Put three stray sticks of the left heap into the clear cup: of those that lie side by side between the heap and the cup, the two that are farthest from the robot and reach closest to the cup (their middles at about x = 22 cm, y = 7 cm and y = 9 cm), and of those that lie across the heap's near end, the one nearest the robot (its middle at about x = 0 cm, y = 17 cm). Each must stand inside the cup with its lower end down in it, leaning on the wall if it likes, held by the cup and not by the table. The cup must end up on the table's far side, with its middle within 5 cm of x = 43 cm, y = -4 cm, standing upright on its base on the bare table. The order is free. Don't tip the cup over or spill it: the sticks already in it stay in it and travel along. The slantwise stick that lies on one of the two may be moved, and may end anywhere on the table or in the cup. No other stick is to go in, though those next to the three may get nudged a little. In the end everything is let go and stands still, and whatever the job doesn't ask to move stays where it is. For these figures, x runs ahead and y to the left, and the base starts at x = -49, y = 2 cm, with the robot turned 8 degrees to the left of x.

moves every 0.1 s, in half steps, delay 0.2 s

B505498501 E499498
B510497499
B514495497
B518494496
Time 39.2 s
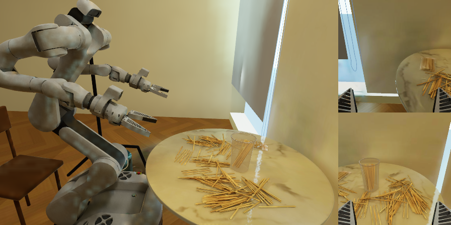C520 R485584436592536488488498401119e328534475 L499586571593537494494500400118e337535578 E500544

B520493496
B521492496
B521492496
B521492496
B521492496
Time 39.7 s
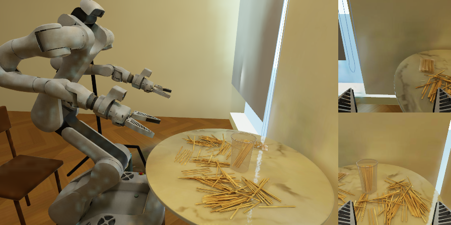C520 R490584433592536487487498401119e333534474 L505586569593537494493500400118e341535577 E500544

B521492496
B521492496
B521492496
B521492496
B521492496
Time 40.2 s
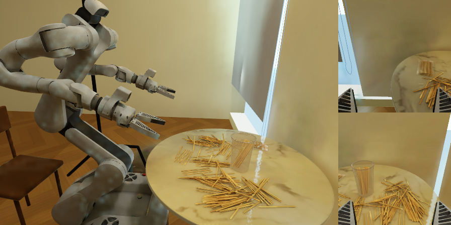C520 R495584430592536486486498401119e338534472 L511586565593537493492500400118e348535575 E500544

B521492496
B521492496
B521492496
B521492496
B521492496
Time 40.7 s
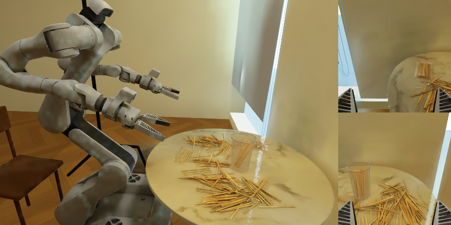C520 R500584427592536486485498401119e343534471 L517586562593537492491500400118e354535573 E500544

B521492496
B521492496
B521492496
B521492495
B521492495
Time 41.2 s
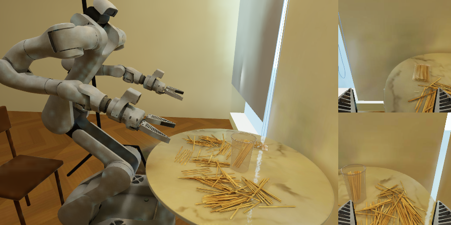C520 R504584423592536485484498401119e348534469 L523586558593537491490500401118e360535571 E500544

B521492496
B522492496
B522492496
B522492496
B521492496
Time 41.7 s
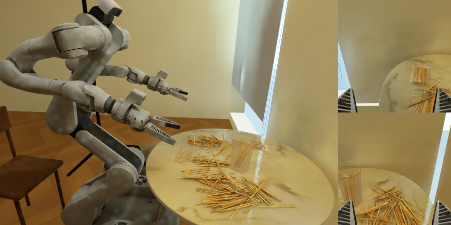C520 R509584420592536484483498401119e354534467 L529586554593537490489500401118e367535569 E500544

B521492496
B521492496
B521492496
B521492496
B521492495
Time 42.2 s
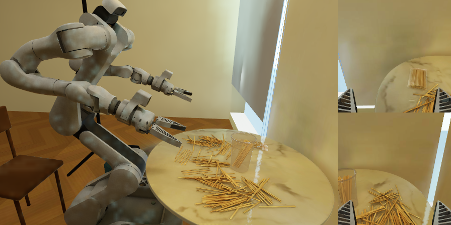C520 R514584416592536483482498402119e359534465 L536586550592537489488500401118e373535567 E500544

B521492496
B521492496
B521492496
B521492495
B521492495
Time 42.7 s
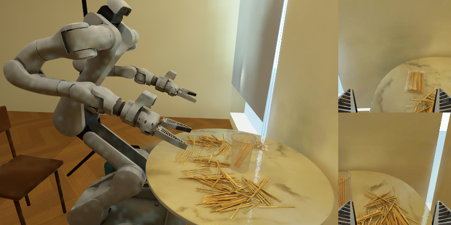C520 R518584412591536482481498402119e364534463 L542586546592537488487500401118e379535565 E500544

B517494497
B512495498
B508497499
hold
hold
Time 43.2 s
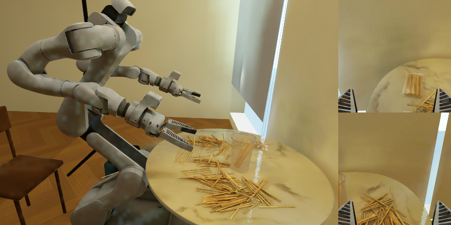C520 R522584410591536481480498402119e368534461 L546586544592537487486500401118e384535563 E500544

hold
hold
hold
R514512520500496500500 L492516503505514503460
R529524538500490500500 L485534505508530509460
R538532546500488502500 L480542501508536511460
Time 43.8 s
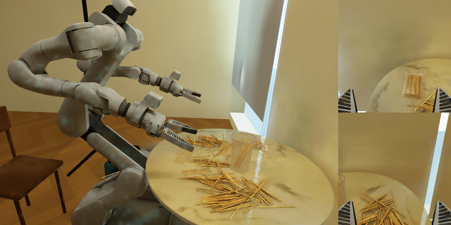C520 R523585411591536482481499402119e369536460 L546587544591537485483502402100e385535566 E500544

R541530550500488502500 L482540501510536509460e525496577
R541528548500488500500 L482542501510536509460e532496582
R538528546500488500500 L482540499510538509469
R539530548500488500500 L482538501510538509486
R539530550500488500500 L484538503510538509495
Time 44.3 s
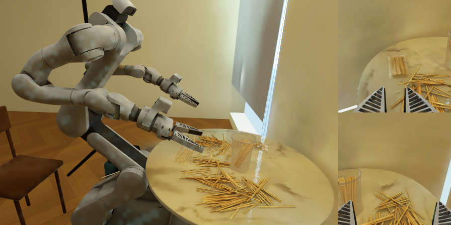C520 R532593422592537491491499400119e373546455 L541598546579548461452507412019e391534582 E500544

R539530550500488500500 L484538503510538509500
R541528548500488502500 L484538503510536509500
R541528548500488502500 L484538503510536509500
R541528548500490500500 L484536503510538509500
R539530548500490500500 L485536505510538509500
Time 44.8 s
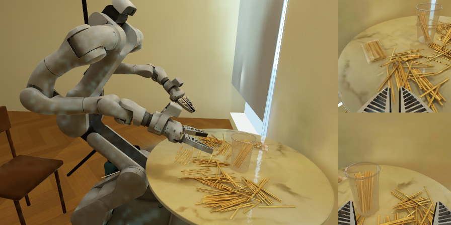C520 R542600434592538501501500400119e380556451 L536609547558558443427508432012e404533598 E500544

R538530546498488500500 L485538507510538509500
R540530546498488500500 L486538511512538508500
R540530546500488500500 L485538509512538508500
R527516526500494500500 L492522503507522503500
R526514520500496500500 L495518505505520503500e552476530
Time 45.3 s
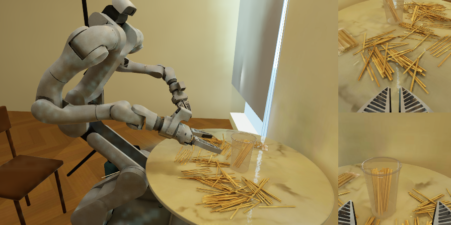C520 R551608446592539510510500401119e388565449 L530619548532567434408504460012e421532611 E500544

R526520524500494500500 L487524504505524505500e564468532
R528520522 L485526505507524505500
R516510513 L490514502505514503500
R515506507 L494510501502512502500e537476514
R517508505 L492512501503512504500e543472517
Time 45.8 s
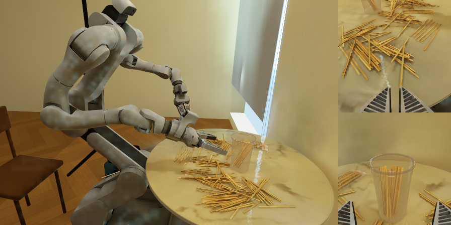C520 R557612451591539513514500401119e394570448 L529624549520571432403503475012e434528617 E500544

R519508505 L489514504505512503500
R515508506 L492512501502510502500
R511508504500498500500 L492510499502510502500
R511506504 L496506501502508502500e532476509
R511506502 L496504501502508502500e534472508
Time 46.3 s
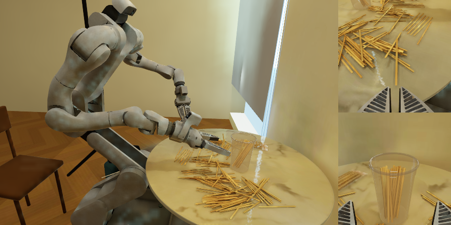C520 R560614452591539513514500401119e398572448 L527627550512573433401501483012e442524619 E500544

R509506503 L490508502502508502500
R509506503 L494508501500506502500
R507502503 L496504501
R503500504 L500498498e515484504
R501500504 Le511484502
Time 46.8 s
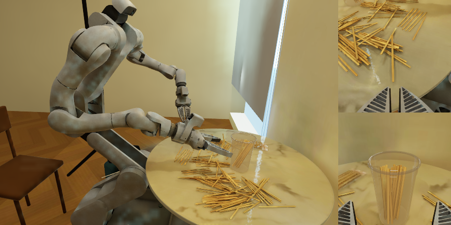C520 R562615452591539513515500401119e400573448 L526628551508574433401500488012e447521620 E500544

R501500504 L494502499
R501500504
R501500504
hold
hold
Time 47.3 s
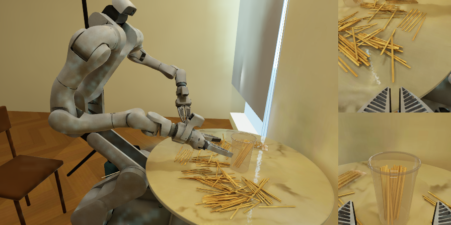C520 R562616452591539514515500401119e400573448 L527628550508574433401500488012e448520620 E500544

hold
hold
hold
R513506502 L503508483
R527512503 L506518466
R535512502 L511520456500498500500
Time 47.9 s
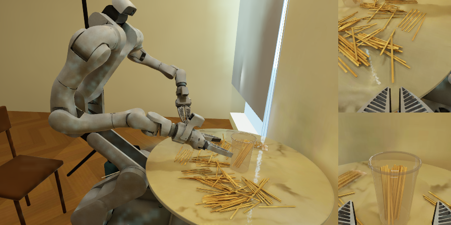C520 R563616453591539514515500401119e401574448 L526629549508574433401500488012e450520620 E500544

R535510500 L515518455
R533510501 L513518455502498500500
R533510502 L513518455
R531512503 L511518460500498498500
R529512501 L513514467
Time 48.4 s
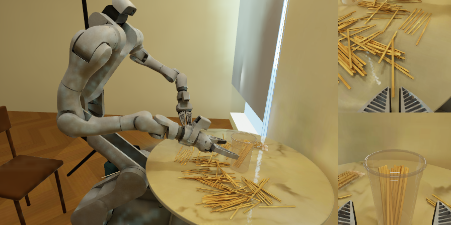C520 R571619454591539514515501401119e408577449 L528635538509574434401499486012e455522620 E500544

R520506499 L511506480
R518502501 L509504490
R520504501 L503508495
R520504501 L504508497
R512500500 L506504499
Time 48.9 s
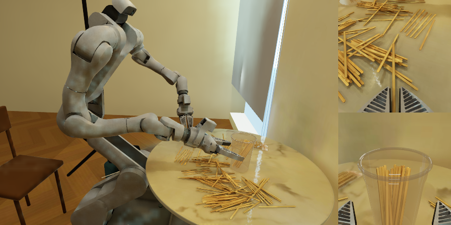C520 R576622455591539514515501401119e413579449 L529638534510574433401500486012e458524619 E500544

R510500500 L504502499e493512497
R510502498 L502502500e491514497
R512502498 L502504500
R512502500 L502504500
R510502500 L502506502
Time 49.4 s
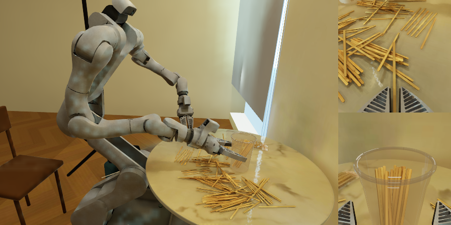C520 R579623455591539514515501401119e416579449 L529639533510574433401500486012e458525619 E500544

R510502500 L500506502
R506500499 L502504502
R504498497
hold
hold
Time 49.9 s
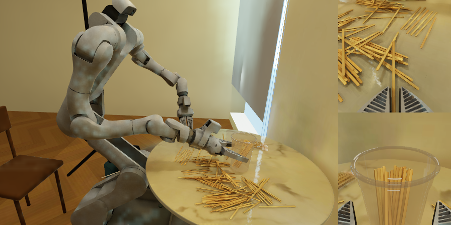C520 R580624455591539514515501401119e418580449 L529640533510574433401500485012e458526619 E500544

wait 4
L500502500
L500504500
hold
L500502500
L500502500
L500502500
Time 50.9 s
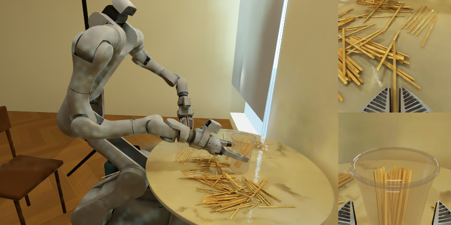C520 R581623455591539514515500401119e418580449 L530640533510574433401500486012e458526619 E500544

L500502500
L500504500
hold
L500500500
L500500500
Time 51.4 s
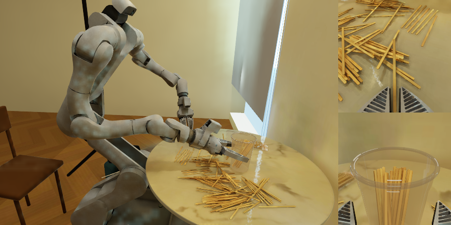C520 R581623455591539514515500401119e418580449 L530640534511574433401501485012e458527619 E500544

L504496501
L504496501
hold
R500500500500500500469 L500500500500500500487
R500500500500500500469 L498500500500500500487
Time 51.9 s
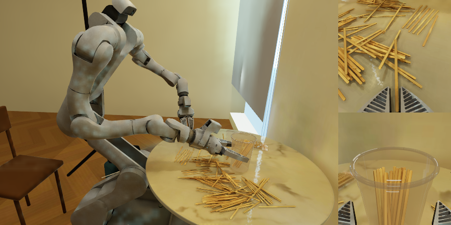C520 R581623455591539514515500401119e418580449 L530640534510574434401501486012e458526619 E500544

R500500500500500500485
hold
hold
hold
R500500500500500500506
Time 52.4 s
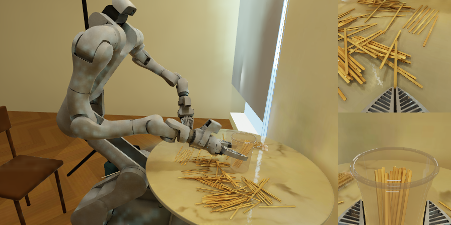C520 R581623455591539514515500401091e418580449 L530640534510574434401501486000e458526619 E500544

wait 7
R500490500 L502480500
R502478500 L502460498
R518476499500502500500 L507454491506506497500
R532480499500506500500 L514456485509512494500
R552486497500510500500 L525454481512518490500
R565494499502510502500 L531454480514520487500
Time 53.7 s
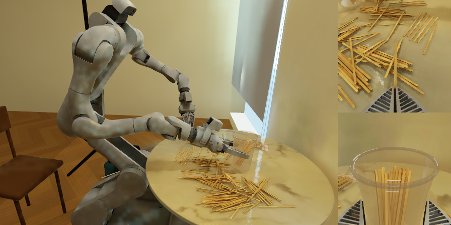C520 R584620453592539511512499401091e422580451 L533631532510575435401505490000e459522619 E500544

R573496498502512502500 L541450477514522485500e538490496
R577496497502512500500 L545452476516522485500e544492495
R553496503502506500500 L542462483510514488500
R553492503500508498500 L540462483512516488500
R564494497500512500500 L539458481514520487500
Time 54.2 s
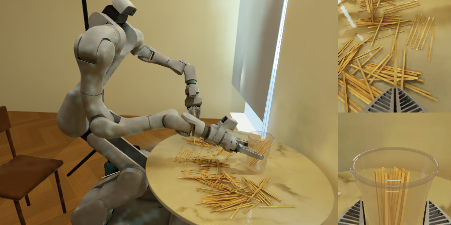C520 R599620451592540503503500400091e436581456 L541620527508581442402516508000e467518619 E500544

R554492505502506500500 L534462484510516488500e531498493
R555490503502506498500e552496495 L538462483512516488500e533498492
R564500493500510500500e562494495 L554444474513518483500
R547494502500506498500 L550450485509514484500
R536492508502504498500 L547454488512514486500
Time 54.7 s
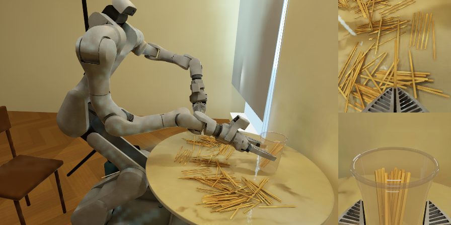C520 R613621448591540494493499400091e448579458 L547613522506586450406522526000e477514617 E500544

R530502509 L537460481512516488500e543492489
R526500508502502500500e527498489 L560440484511516482500
R515500504e515502483 L566436481507512481500
R509502505 L547450480506510485500
R505504505 L533462482504508489500e521536492
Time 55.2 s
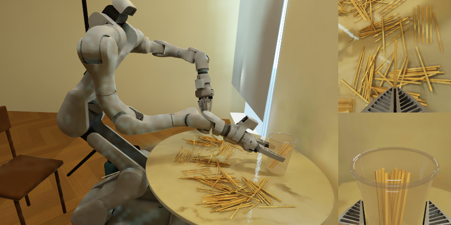C520 R619621448591539491490500400091e456578457 L554606519508590458412527540000e487511614 E500544

R503502508 L526470485503506491500e517528493
R501502508 L518480487501506496500
R501502508502500500500 L515484493504504497500
R501502508e501504484 L517482495501504496500
R502500510e501506482 L513488496
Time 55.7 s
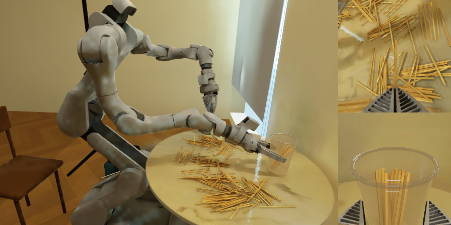C520 R620622447591539490490499401091e457579455 L559601516510591460416529546000e491517613 E500544

R501502504 L506496501
R501508506 Le504482501
R500508510 Le504480501
R500506510 L507494503
R500504510 L502496500
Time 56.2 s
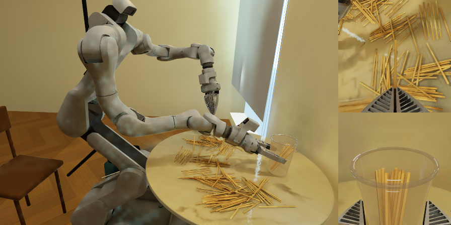C520 R620623447591539490489499401091e457579454 L560600516511591460417530547000e492516612 E500544

R500504510
R500502510
R500502510
R500502510
R500502510
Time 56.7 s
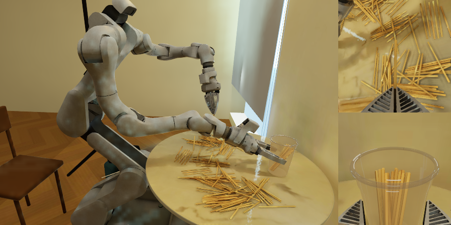C520 R620623447591539490489499401091e458579453 L560599516511591460417531547000e493515612 E500544

R499502506
R499502504
hold
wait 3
R498500500500500500528 L518480489509510492500
R498500500500500500528 L539460477516520487500
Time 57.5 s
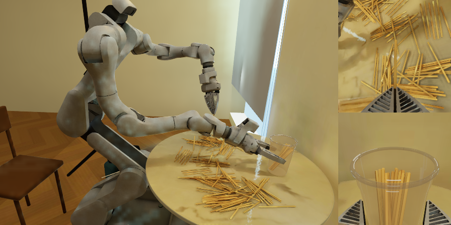C520 R620623449592539491490500400091e457579453 L560599516511591460417531547000e495515611 E500544

R500500500500500500518 L542452473508514486500
R486494502 L555438476507514483500
R470488503 L547448478513520483500e555436476
R474496500 L555442487507514483500
R461494499 L568428482506514479500
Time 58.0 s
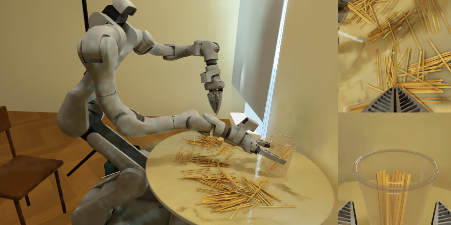C520 R618621449592539491490501400117e455580454 L564596511510595470428528564000e504512607 E500544

R445482501 L551446479513520483500
R457490499 L547446480509514484500
R453492496 L555440476507512483500
R438482494496498503500 L548458471512518486500
R446488495e454508482 L548454471509516484500
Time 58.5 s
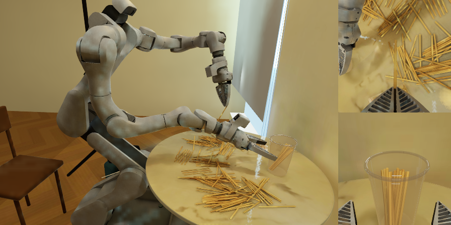C520 R609618450592539492490501400117e446581453 L574586507518595475440530574000e515500600 E500544

R451494486495490507500e464510466 L550456463509516484500
R448494481495484509500 L549470455513520483500
R459496475495488507500 L542470458510516486500
R465502474493486509500 L539476455508516488500
R466502469494480513500 L546486447512518488500e538462437
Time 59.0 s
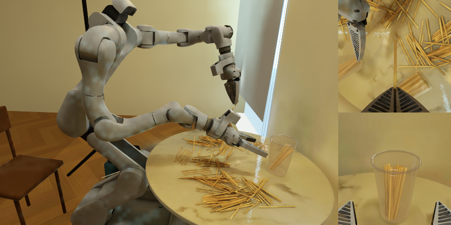C520 R597614449591542499500498400117e437583445 L584578498525595481456529585000e524491590 E500544

R470500465494480511500 L542486448512516488500e533458435
R473496464492480512500 L547476441509516484500
R472494464492478512500 L548484439510518486500
R475492464492478510500 L540494440510518488500
R475494464492478510500 L540496438512518488500e518462418
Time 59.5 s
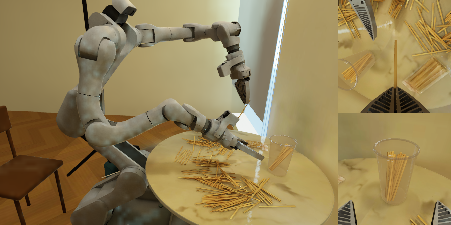C520 R589615443584552514519495402117e437583430 L594576486532594486471524593000e531484575 E500544

R473494462492478512500 L542496436512518488500e515454410
R475494462492480510500 L546478435510518486500
R475492462492480510500 L544484436512518488500
R473494462492478512500 L544494438512518488500
R477494459492478510500 L540494438512518488500e495474410
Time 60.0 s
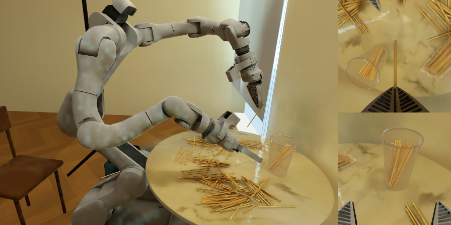C520 R581615437574561527539494408118e440579411 L604576472539592490487517598000e535478555 E500544

R476496457492480510500 L538496441512518488500e490472406
R476492457492478510500 L543482432512518486500
R479490459492478510500 L540488436510516488500
R481488459492478510500 L538496437510518488500
R479490461492478510500 L540500438512518488500e474512399
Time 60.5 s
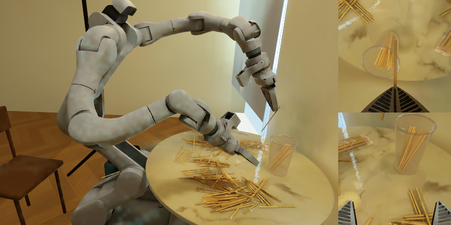C520 R573615430560570538558494419118e443571394 L615574457547588492502508600000e534475534 E500544

R479492463491480508500 L535502441512518490500e467516394
R492492475494488503500 L517494458507510493500
R488494476495486505500 L505496483
R479494475495480509500
R482490467493480509500
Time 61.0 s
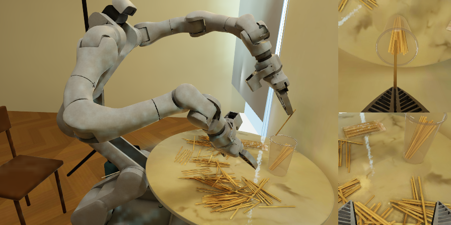C520 R567615425548576544571496429118e446561383 L621574447552585493513501599000e529477517 E500544

R496490474494488503500
R500490476494492501500
R495494481494490503500
R496494478494490503500
R501492480496492501500 Le492492491
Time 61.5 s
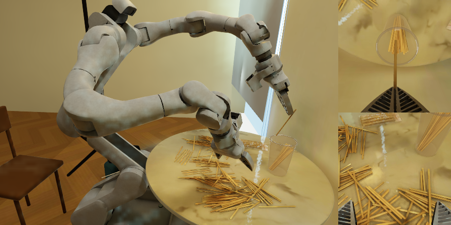C520 R562615420537580547579500439118e449554378 L621574447552585493513500599000e529477517 E500544

R501492482496494501500 Le492492491
R499496484496494501500e505474483 L501488492
R499496484496494501500e505472483 L499494496
R503490481496494501500
R502490487
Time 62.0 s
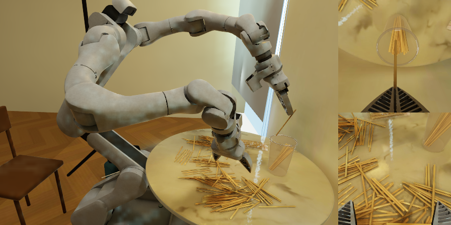C520 R560615418531582548583501445118e451551375 L621574447552585493513500599000e528477516 E500544

R507492491
R507496493
R505496495
R505496495
R505496495
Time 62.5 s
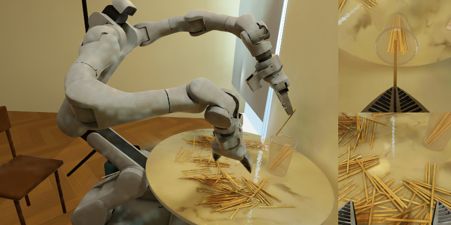C520 R559614417530583548584501446118e451549374 L621574447552585493513500599000e528477516 E500544

R505496495
R503498495
R504498497
hold
hold
hold
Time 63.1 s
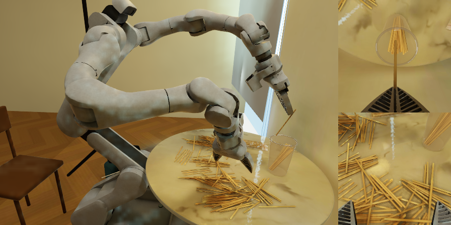C520 R560614416530583548584500446118e451548374 L621574447552585493513500599000e528477516 E500544

hold
R500500500500500500460 L500530500
R500500500500500500460 L502560500
R500500500500500500460 L500554500
R500500500500500500460 L498556500
R500500500500500500460 L502564502
R498500500500500500468e499488492 L500552502
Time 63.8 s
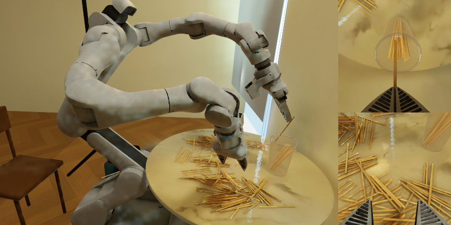C520 R560613416530583548584500446044e452548374 L621583446552585493513500599000e529482515 E500544

R498500500500500500485e499486492 L500554500
R498498500500498500495 L504560501
R499500504 L500552502
L500544502
L502542502
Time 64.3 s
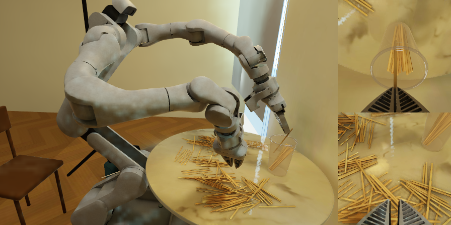C520 R560613416530583547584500446011e451547373 L621597446552585493513500599000e530489512 E500544

L500540502
L500532502
L500526502
L501522504
L501516504e505516505
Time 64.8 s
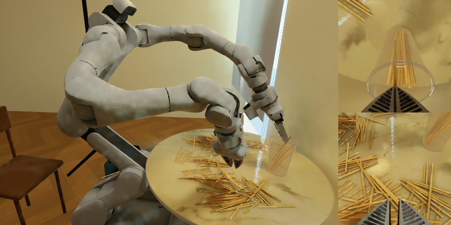C520 R560614416530583547584500447011e451547373 L622605446552585493513500599000e530494511 E500544

L503514504e505516505
L499518508
L499518506
L501514504
L498514502
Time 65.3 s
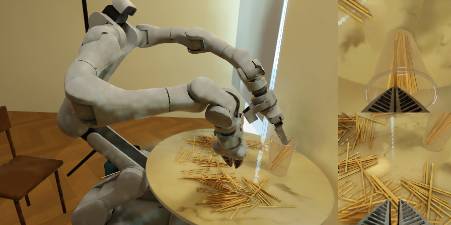C520 R560614416530583548584500447011e451547373 L622607446552585493513500599000e530497511 E500544

L499514504
L501508504
L501504504
L499504504
L499504504
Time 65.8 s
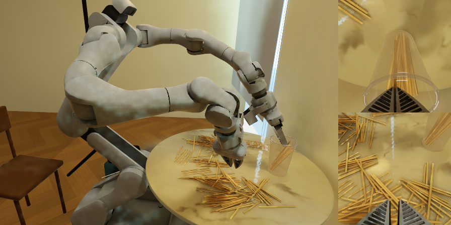C520 R560614416530583548584500447011e451547373 L622609446552585493513501599000e530498510 E500544

L501502504
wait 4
L500500500500502500514
L500500500500502500513
L500500500500500500510
hold
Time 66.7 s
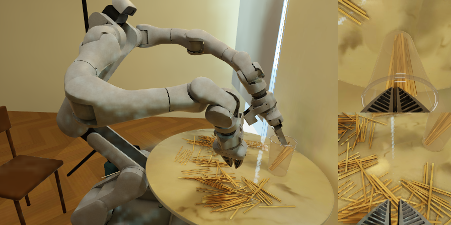C520 R560614416530583548584500447011e451547373 L622610446552585493513500599009e530498510 E500544

hold
hold
L496492501
L492484501
R503508528 L486466500
R506516556500502500500 L482454501
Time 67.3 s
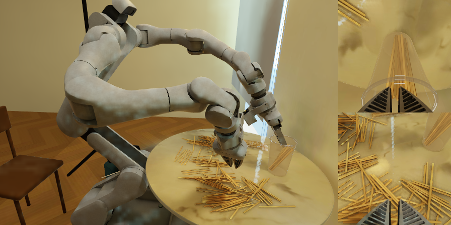C520 R560614416530583548584500447011e452548374 L621609447552585493514499599010e531496512 E500544

R506518572 L479446510
R508518570 L477442520498502500500
R510518567500502500500 L479448540498504498500
R509516565 L482456558497504496500
R508510543 L494470546
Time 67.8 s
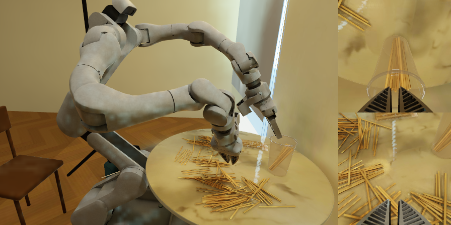C520 R561618431530583547584501445011e455553377 L614598450551585492516500599010e534487523 E500544

R506508537 L497478551500502498500
R509510539 L494482562500506498500
R506512546500502500500 L494482570498506498500
R508510545 L494480572497506496500
R506512546 L493482574497506496500e496488592
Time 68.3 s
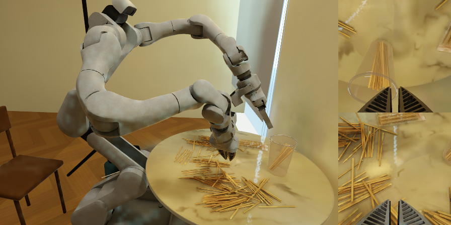C520 R563622442531583548583501445011e459558382 L610594465552585489521500598010e536479541 E500544

R508510545 L492482572497506496500e492492593
R509510543498502498500 L489486575500506498500
R509510541 L487486575500506498500
R507512539 L490482573498506498500
R506512534 L490482573498508498500
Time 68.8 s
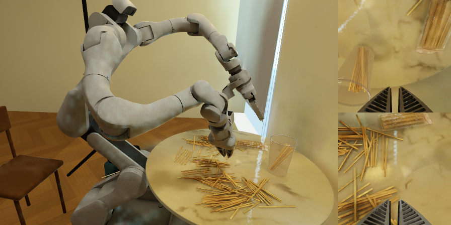C520 R564625453531583547583501444011e462562388 L607592483553584486527499596010e533476562 E500544

R507514527 L490482573498508498500
R508516521 L488482573498506498500e462506586
R507516517 L488482573499506496500e458510584
R507516515 L486486573500506498500
R504516513 L487488567498506498500
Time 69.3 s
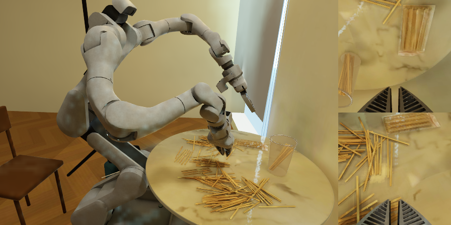C520 R565629461531583547583500444011e464565393 L605588501554582482533500594010e525475581 E500544

R503510508 L495486543
R505508505 L496490535498502498500
R505510505 L496490533500504498500
R505508505 L494492534
R505506503 L495490527500502500500
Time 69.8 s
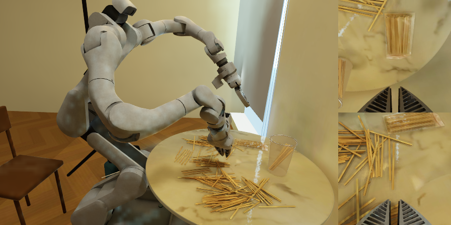C520 R565632463531583547583501444011e465567395 L602587513554582479537500593010e517476593 E500544

R505504503 L497492521
R505504503 L499494516500502498500
R505502503 L498496513e485510517
R504502501 L496496511498502500500
R504502501e503494493 L496500511
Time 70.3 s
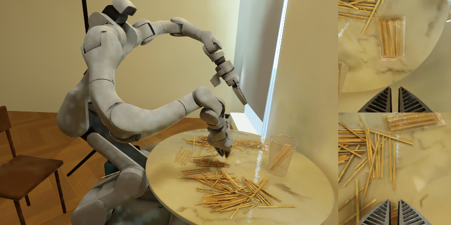C520 R565633465531583547583501444011e465567396 L602585519554581478538499592010e513477598 E500544

R504502501e503494493 L498498511
R504500497 L500496510500502498500
R502500500 L501496508
L499498504
hold
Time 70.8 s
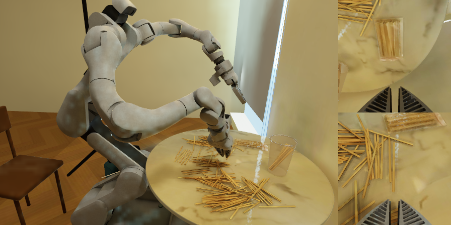C520 R566633465531583546583500444011e466567395 L601586521553581477539500592010e510479601 E500544

hold
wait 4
R511506516
R520512531
R529510538500502500500
R528508534
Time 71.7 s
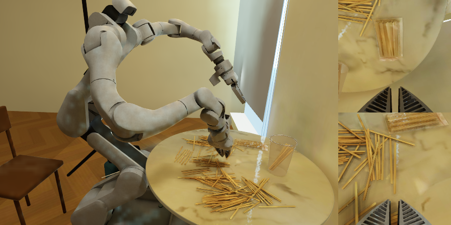C520 R567635468531583547583501444011e467568397 L601585521554581477540500592010e510479601 E500544

R520504521
R517504515
R517508513
R515508514
R509508507
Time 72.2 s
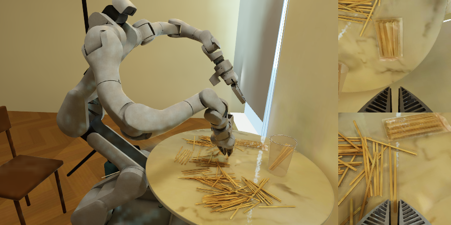C520 R571637475531583547582501443011e471569403 L601585521554581477540500592010e510479601 E500544

R507508503
R504506501
R504508499
R502510500
R502508498
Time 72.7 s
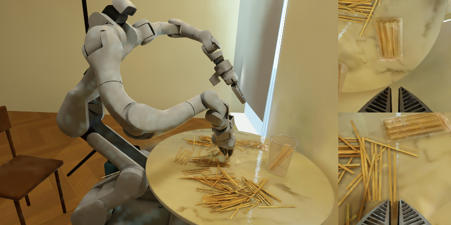C520 R573639476531583547582501443011e473570405 L601585521554581477540500592010e510479601 E500544

R498508500
R496510501
R496512501
R498510498
R498508498
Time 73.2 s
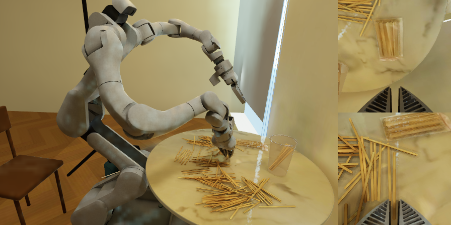C520 R573640476531583547582501443011e472570405 L601585521554581477540500592010e510479601 E500544

R498506498
R498504498
R500504498
hold
hold
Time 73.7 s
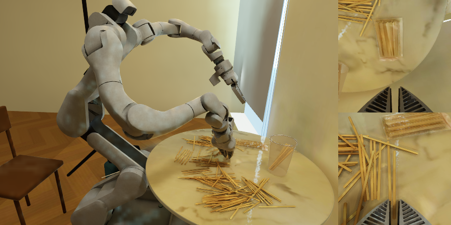C520 R573641476531583546582501443011e472570405 L601585521554581477540500592010e510479601 E500544

R498502500
hold
R500502500
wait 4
R500502500500502500488
R500504500500502500488
hold
R499500494
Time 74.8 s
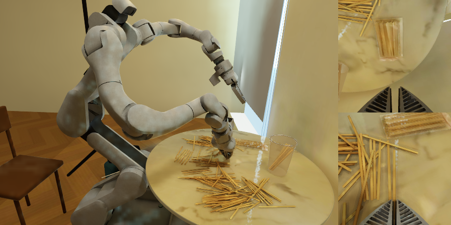C520 R573641476532583546582500443000e472570406 L601585521554581477540500592010e510479601 E500544

R499498496
R499498496
R501498496
R501498496
R501498496
R501498496
R501498496
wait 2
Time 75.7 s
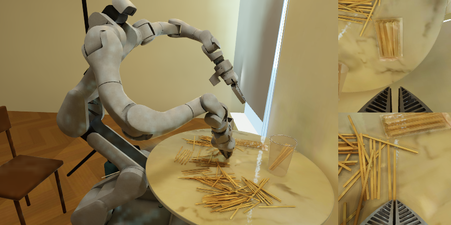C520 R573642476532583546582500443000e471570405 L601585521554581477540500592010e510479601 E500544

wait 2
R500478500500498498500
R502458500
R511444496493490497500
R521438490487484496500
R529434483481480493500
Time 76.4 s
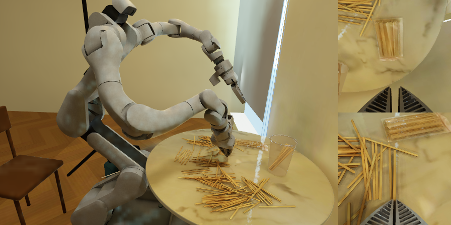C520 R572636476531583546584500445000e474567404 L601585521554581477540500592010e510479601 E500544

R537430479478478490500
R543426478478474490500
R547424476476474488500
R552420475475472486500
R547420480476472488500
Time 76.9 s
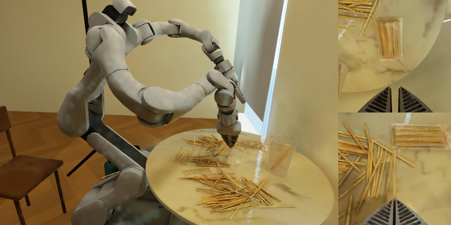C520 R576622472525590537593488465000e488554399 L601585521554581477540500592010e510479601 E500544

R549420477476472488500
R550418481476472488500
R548420484476470488500
R546420484476470488500
R542420485476470488500e540404499
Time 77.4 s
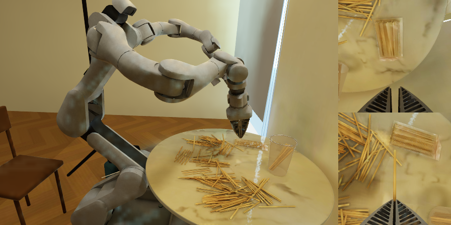C520 R584607468524594524597478492000e501536397 L601585521554581477540500592010e510479601 E500544

R542422485476470488500e536400500
R546414484478470488500
R542418485478470490500
R540426483476470490500
R538428483474470490500e519414515
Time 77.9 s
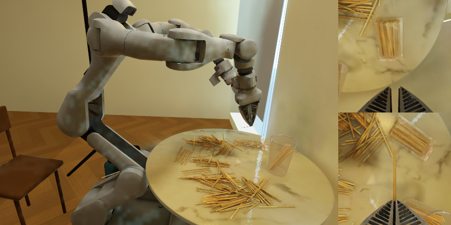C520 R592590463526596511594472521000e509516398 L601585521554581477540500592010e510479601 E500544

R538436483474470490500e517412515
R544430484476470488500
R542446485476470490500
R541460479474470490500
R541472479474470490500e505444519
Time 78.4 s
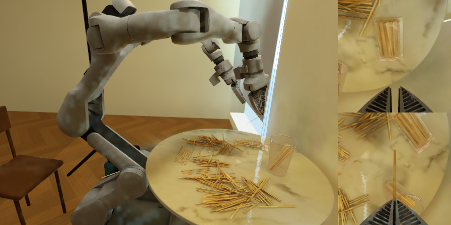C520 R600577459531595498583474549000e512501402 L601585521554581477540500592010e510479601 E500544

R541480479474472490500e503442520
R546472482476470490500
R544478482476470490500
R543486476474470492500
R541488477474470492500e502462522
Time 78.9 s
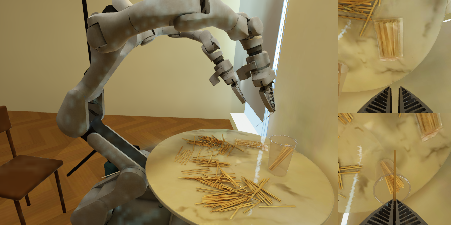C520 R609574454540591488566481573000e514492406 L601585521554581477540500592010e510479601 E500544

R526490485483482495500e499458516
R525480492487484494500
R527484489485482494500
R526490483483482495500
R516490489489490496500
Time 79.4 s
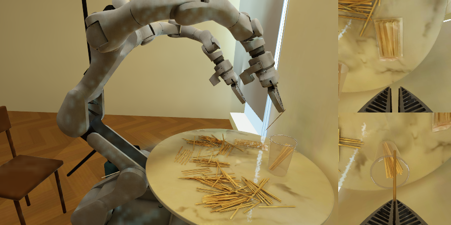C520 R616573450546587482551490585000e514487409 L601585521554581477540500592010e510479601 E500544

R514492489491492497500e498476511
R516492489489490496500e498474513
R517486493491490495500
R515488491491490497500
R514492487489490498500
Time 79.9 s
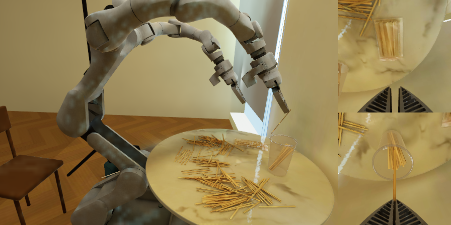C520 R620572449550584480544495590000e514485411 L601585521554581477540500592010e510479601 E500544

R514492489489492498500
R512492490491492497500
R509494492495494497500e497486505
R505494493e496486503
R502492498
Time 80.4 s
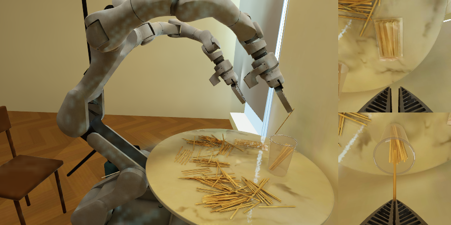C520 R622572447552583479538499593000e514484411 L601585521554581477540500592010e510479601 E500544

R502494498
R502496498
R503494495
R501496496
hold
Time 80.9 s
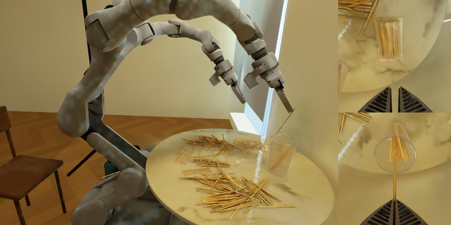C520 R622571447553582479537500593000e514483411 L601585521554581477540500592010e510479601 E500544

hold
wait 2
R500530500
R500560502
R498558502
R496560503
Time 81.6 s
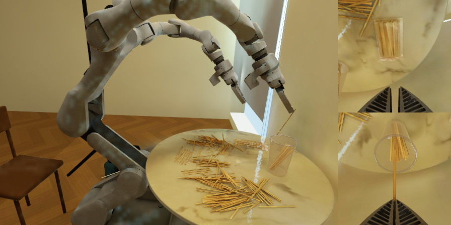C520 R623575447553582479538499593000e514484411 L601585521554581477540500592010e510479601 E500544

R500570500
R496558501
R498558502
R502566502
R498558500
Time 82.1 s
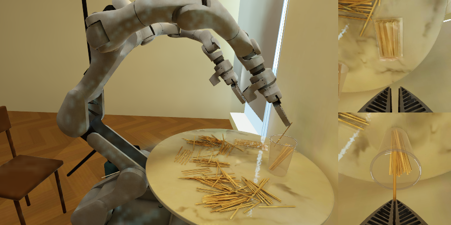C520 R623588447553582479538499593000e516491412 L601585521554581477540500592010e510479601 E500544

R498548500
R502544500e505542505
R500544500e503542506
R498540500
R500530498
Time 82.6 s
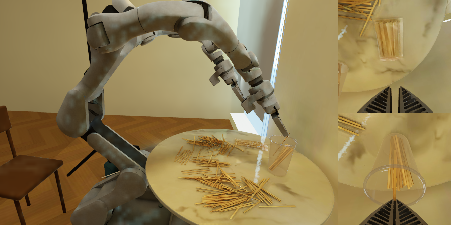C520 R622600448553582479537500593000e517498413 L601585521554581477540500592010e510479601 E500544

R500524500
R502518498
R502516498
R502516500
R500516500
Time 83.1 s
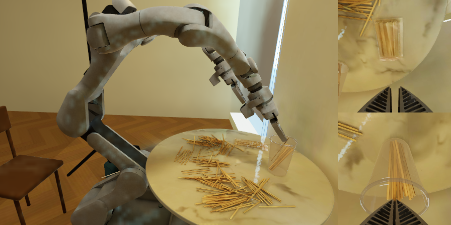C520 R622605448553583479538499593000e517502414 L601585521554581477540500592010e510479601 E500544

R500516498
R502516498
R502512500
R500508500
R500506498
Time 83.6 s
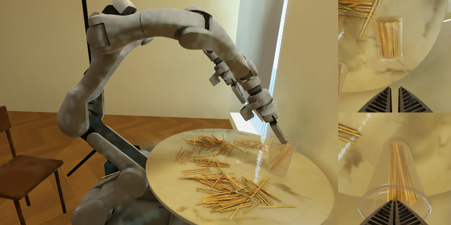C520 R622607448552583479538499593000e517504414 L601585521554581477540500592010e510479601 E500544

R500504498
R500504500
R500504500
hold
hold
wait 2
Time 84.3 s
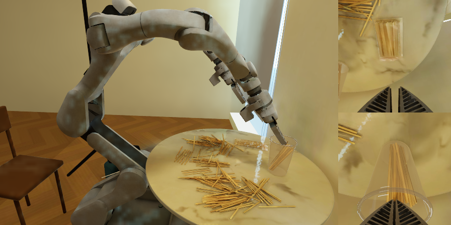C520 R622608448553582479537500593000e517504414 L601585521554581477540500592010e510479601 E500544

R500500500498500500514
R500500500498500500513
R500500500500500500510
hold
hold
hold
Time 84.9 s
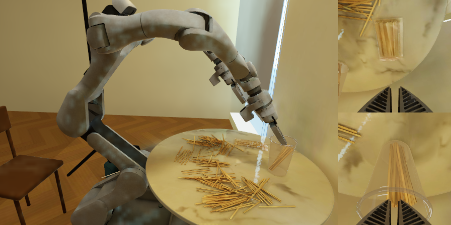C520 R623608447553582478538500593010e517504414 L601585521554581477540500592010e510479601 E500544

R494492503
R490482504
R487460504
R483446509
R476444512504506501500
R472446513509510503500
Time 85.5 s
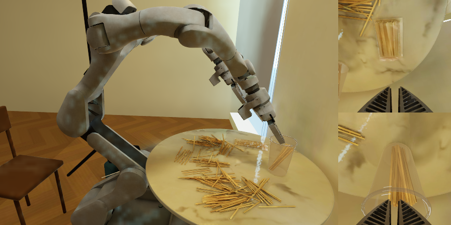C520 R619604449552582478537501593010e517501412 L601585521554581477540500592010e510479601 E500544

R469460511513516502500
R467472510517520503500
R463488510521526506500
R463498508526530508500
R461506509526532508500
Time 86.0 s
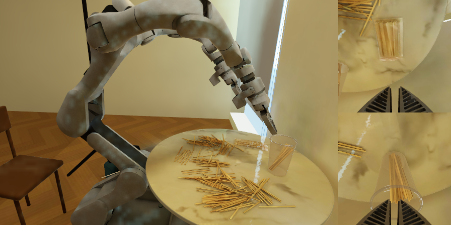C520 R610596452546587481550492586010e515496408 L601585521554581477540500592010e510479601 E500544

R457514507526532510500
R457514509526530510500
R457514507526532510500
R457512509526532510500
R457512509526532508500
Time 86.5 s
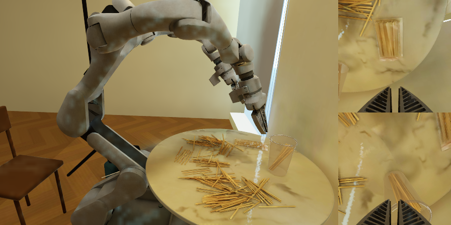C520 R600598454536593491571479567010e512499402 L601585521554581477540500592010e510479601 E500544

R457514509528532507500
R457514507528532509500
R459518507526532510500
R461522509526532510500
R462530513526530510500
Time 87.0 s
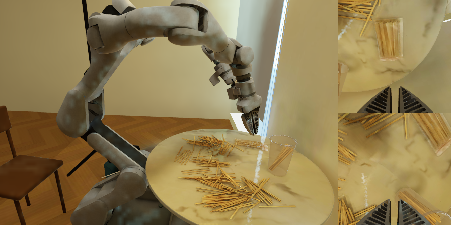C520 R591601457529596504588472539011e508504395 L601585521554581477540500592010e510479601 E500544

R464536512526532510500
R464544512526532512500
R464548512526532512500
R464552514526532512500
R464552514526530512500
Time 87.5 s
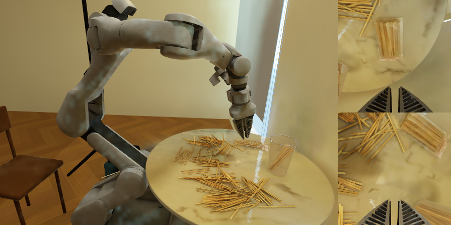C520 R583609461525595519596473508011e503514389 L601585521554581477540500592010e510479601 E500544

R464554512526530512500
R464552512526532512500
R462554515524532512500
R462554515524530512500e451570488
R473536507515518507500e466548492
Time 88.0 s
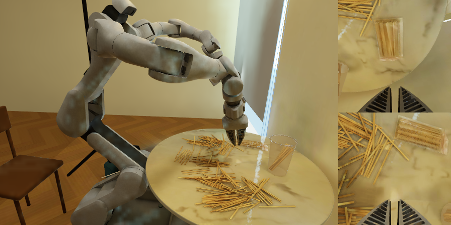C520 R577620466525591534596482477011e495527385 L601585521554581477540500592010e510479601 E500544

R466540506514516510500
R476532512515520507500
R478530514517520507500
R481520509511510504500
R487514508509508503500
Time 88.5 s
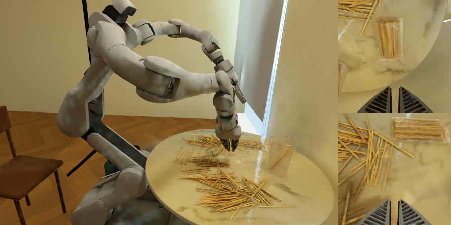C520 R572628468527587542591492459011e487537383 L601585521554581477540500592010e510479601 E500544

R490510512511510502500
R488512510511510504500
R489510508509508505500
R495506507507506503500
R497506505506506501500
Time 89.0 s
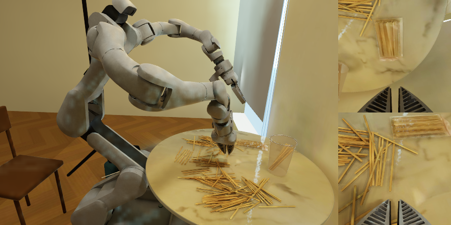C520 R569632469528585545588497452011e483541382 L601585521554581477540500592010e510479601 E500544

R495506507508508501500
R493508507509508503500
R495504507505504503500
hold
R503496504
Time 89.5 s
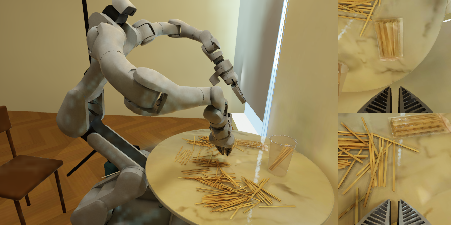C520 R567634470529583547585500448011e480543381 L601585521554581477540500592010e510479601 E500544

R502496502
R502496502
hold
hold
hold
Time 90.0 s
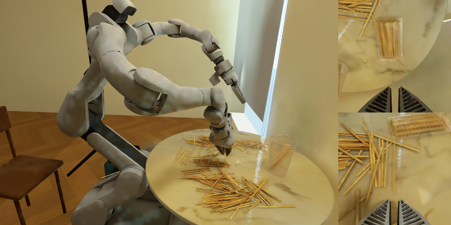C520 R568634470529583548585500448011e481544382 L601585521554581477540500592010e510479601 E500544

hold
R511504516
R520508533
R524510543
R521510541
R515508528
R512508522
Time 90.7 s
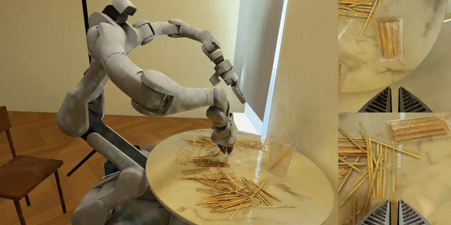C520 R572636477529583548585500447011e485545386 L601585521554581477540500592010e510479601 E500544

R512512520
R509510517
R504512510
R501516504
R498520500
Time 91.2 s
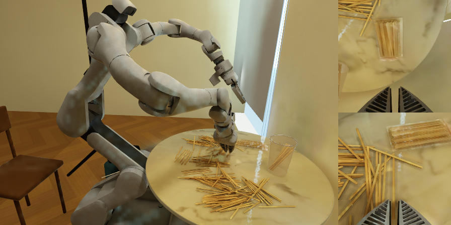C520 R575637481529583548585501447011e488547390 L601585521554581477540500592010e510479601 E500544

R496520501
R494516501
R492514503e490514504
R492514503
R492516501
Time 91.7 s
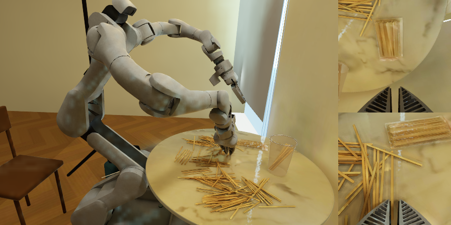C520 R575640481529583548585500447011e488548391 L601585521554581477540500592010e510479601 E500544

R494516499
R496510501
R496508503
R496506503
R496506503
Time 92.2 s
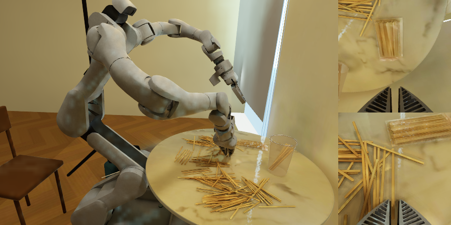C520 R575641481529583548585501447011e487550392 L601585521554581477540500592010e510479601 E500544

R494506503
R494506501
R496504501
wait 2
R496504501500500500489
R496504501500500500489
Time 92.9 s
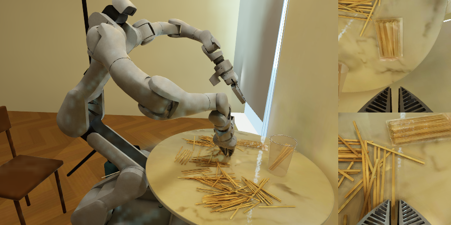C520 R575642481529583548585500447011e487550392 L601585521554581477540500592010e510479601 E500544

R498504500
R498504498
R498504498
R498504498
R498502498
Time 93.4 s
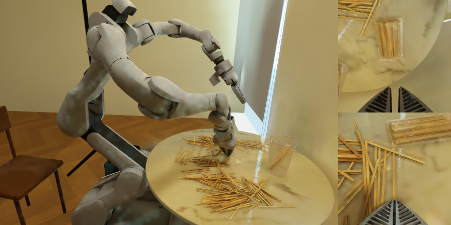C520 R575642482529583548585500447000e487550392 L601585521554581477540500592010e510479601 E500544

R498504498
R498504498
R498502498
R498502498
R498502498
R497502494
R496500490
R494500487496500503500
R492498487494500503500
R491498483
R491498481
R490496477
R488496478
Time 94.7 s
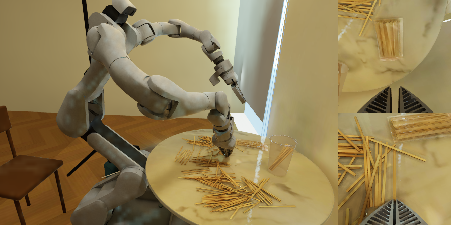C520 R573642479529584546585500448000e486549391 L601585521554581477540500592010e510479601 E500544

R493476483
R496456490498498500500
R512436490491492497500
R524430488487486496500
R532426486483482495500
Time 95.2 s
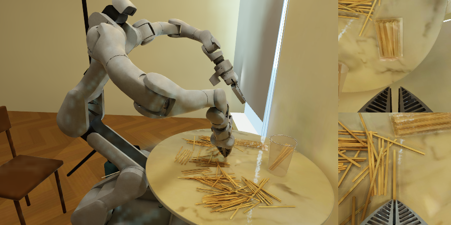C520 R570637475527586544586499450000e487545388 L601585521554581477540500592010e510479601 E500544

R536424486481480493500
R540420487478476492500e552446517
R542418487476474490500e552438519
R540420487476474492500
R546416484476474492500
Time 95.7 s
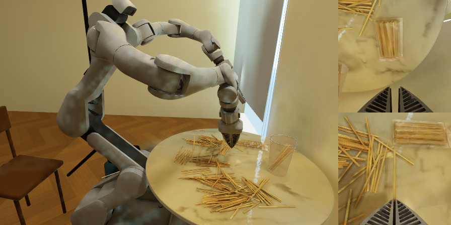C520 R576621471522592533594489469000e498533390 L601585521554581477540500592010e510479601 E500544

R552412485476474490500
R551410489476472490500
R547410492478472490500
R547410492478472490500
R545414490476472490500
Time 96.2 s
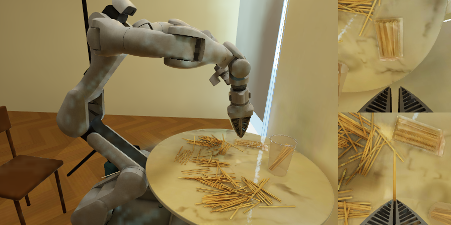C520 R584605466520596518598480495000e508515396 L601585521554581477540500592010e510479601 E500544

R545414490476472490500
R543414493476472490500e517438529
R543416491476472490500
R539426491476472492500
R541428489476472492500
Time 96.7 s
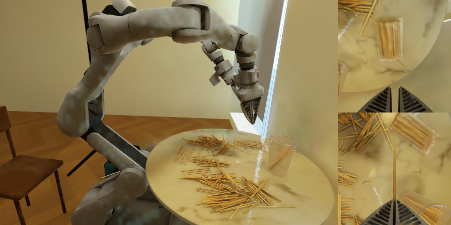C520 R593588462524597502595477523000e513499403 L601585521554581477540500592010e510479601 E500544

R543438489476472492500
R543446489476472492500e503438532
R542458487476472492500e502442534
R547456492478472490500
R547468490476472492500
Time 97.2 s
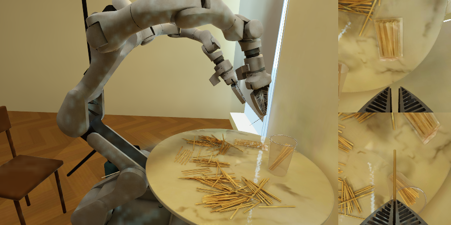C520 R602577457529595488585480549000e515489410 L601585521554581477540500592010e510479601 E500544

R544480486477472494500
R544484486477472494500e503474530
R544484484476472492500e501472530
R544478494478474492500
R537482494481478493500
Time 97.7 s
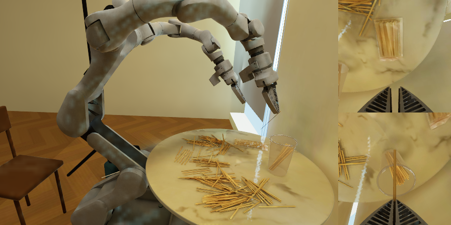C520 R612574451539589476570489571000e516484416 L601585521554581477540500592010e510479601 E500544

R530486495485482496500
R516488499493490497500
R514490500493492497500e496480513
R516490497491490497500e497478517
R517484505493490497500
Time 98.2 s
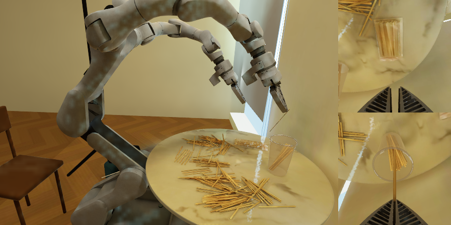C520 R618573448545585471560496580000e516483419 L601585521554581477540500592010e510479601 E500544

R513488504495492497500
R514490500495492497500
R512490500493492497500
R512490500493494497500
R511490502496496499500
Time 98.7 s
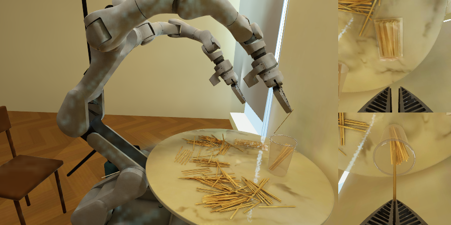C520 R621572448548582470554499584000e516481421 L601585521554581477540500592010e510479601 E500544

R507490503e497486509
R502494502e497486505
R503490508
R501492508
R501492508
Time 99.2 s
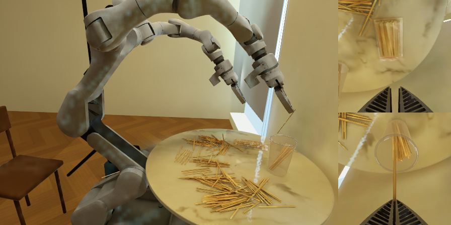C520 R623572447549581469552501585000e516480423 L601585521554581477540500592010e510479601 E500544

R501494508
R499496506
R501498504
hold
hold
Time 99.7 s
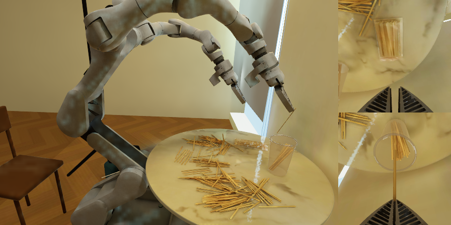C520 R623571448549581469552501585000e516480423 L601585521554581477540500592010e510479601 E500544

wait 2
R498530500
R498560500
R497556494
R499558494
R501570494
R501556492
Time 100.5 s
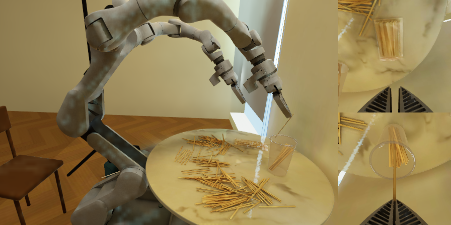C520 R623580449549582470552500585000e517484424 L601585521554581477540500592010e510479601 E500544

R501556492
R503562491
R501554492
R501546494
R503544491
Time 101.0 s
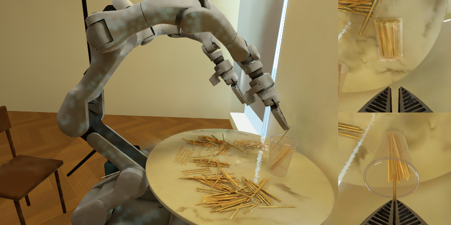C520 R622594449549582470552500585000e519492425 L601585521554581477540500592010e510479601 E500544

R501542492e503534493
R501534492e501530494
R499530492
R503524491
R503516491
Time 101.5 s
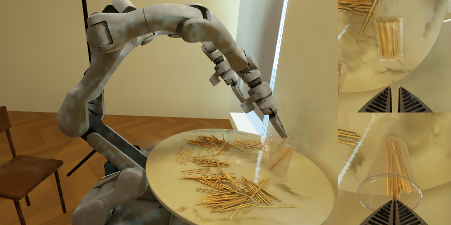C520 R622602449549582470552500585000e519498425 L601585521554581477540500592010e510479601 E500544

R503514491
R503514491
R503514491
R503514491
R503514491
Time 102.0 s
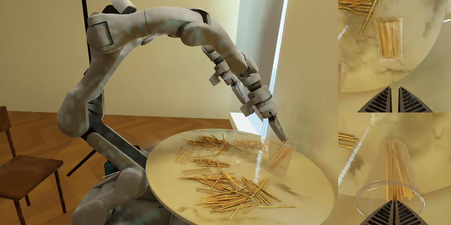C520 R622605449549582470552500585000e519501426 L601585521554581477540500592010e510479601 E500544

R503512491
R503506491
R503502491
R503502491
R503502491
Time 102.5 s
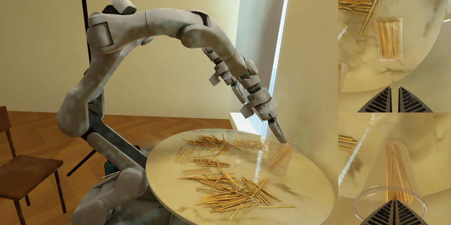C520 R622607449549582470552500585000e519502426 L601585521554581477540500592010e510479601 E500544

R503502491
R501502494
hold
hold
hold
hold
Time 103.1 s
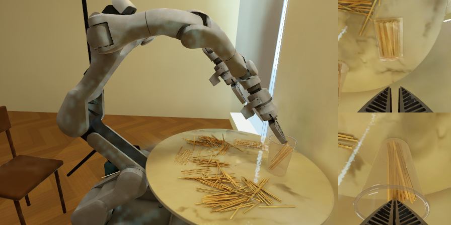C520 R623607448549582469552501585000e519502426 L601585521554581477540500592010e510479601 E500544

R500500500500498500514
R500500500500498500512
R500498498500500500510
hold
hold
hold
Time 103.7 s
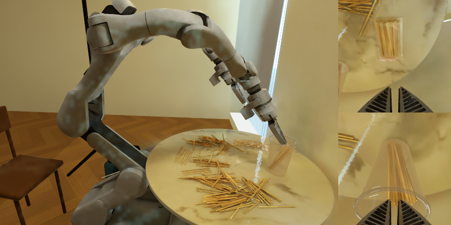C520 R623608448549582470552501586010e519502426 L601585521554581477540500592010e510479601 E500544

R498488502
R493480505
R488466510
R480456516
R475442519
R473434521
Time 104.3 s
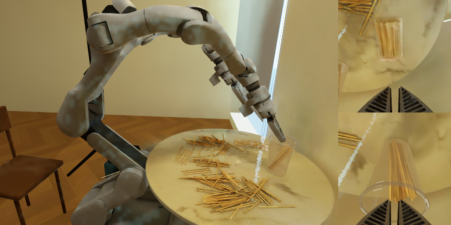C520 R620603449549581469551501586010e519497425 L601585521554581477540500592010e510479601 E500544

R472428523
R470426524
R470422524
R469420522
R482450513
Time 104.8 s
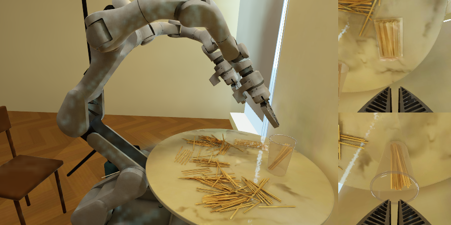C520 R612586454549582469552501586010e517485423 L601585521554581477540500592010e510479601 E500544

R495480507
R497498505
R497498505
R497498505
R497500505
R497500505
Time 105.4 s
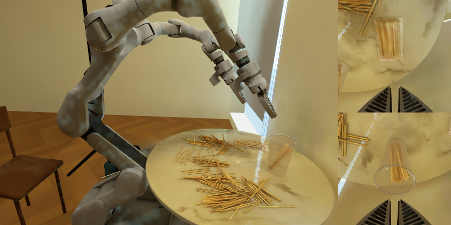C520 R610580455549581469552501586010e515479422 L601585521554581477540500592010e510479601 E500544

hold
hold
hold
hold
hold
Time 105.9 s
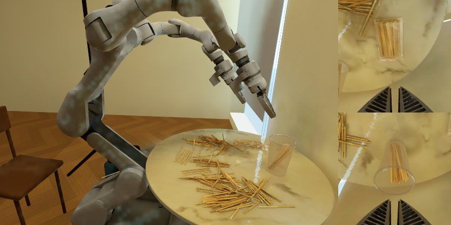C520 R610580456549582469552501586011e515479422 L601585521554581477540500592010e510479601 E500544

hold
hold
hold
hold
hold
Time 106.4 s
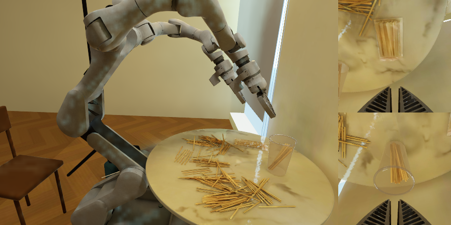C520 R610580456549582470552501586011e515479422 L601585521554581477540500592010e510479601 E500544

hold
hold
hold
hold
hold
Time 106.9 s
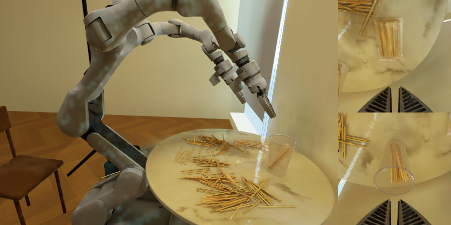C520 R610580456549582470552501586011e515479422 L601585521554581477540500592010e510479601 E500544

done
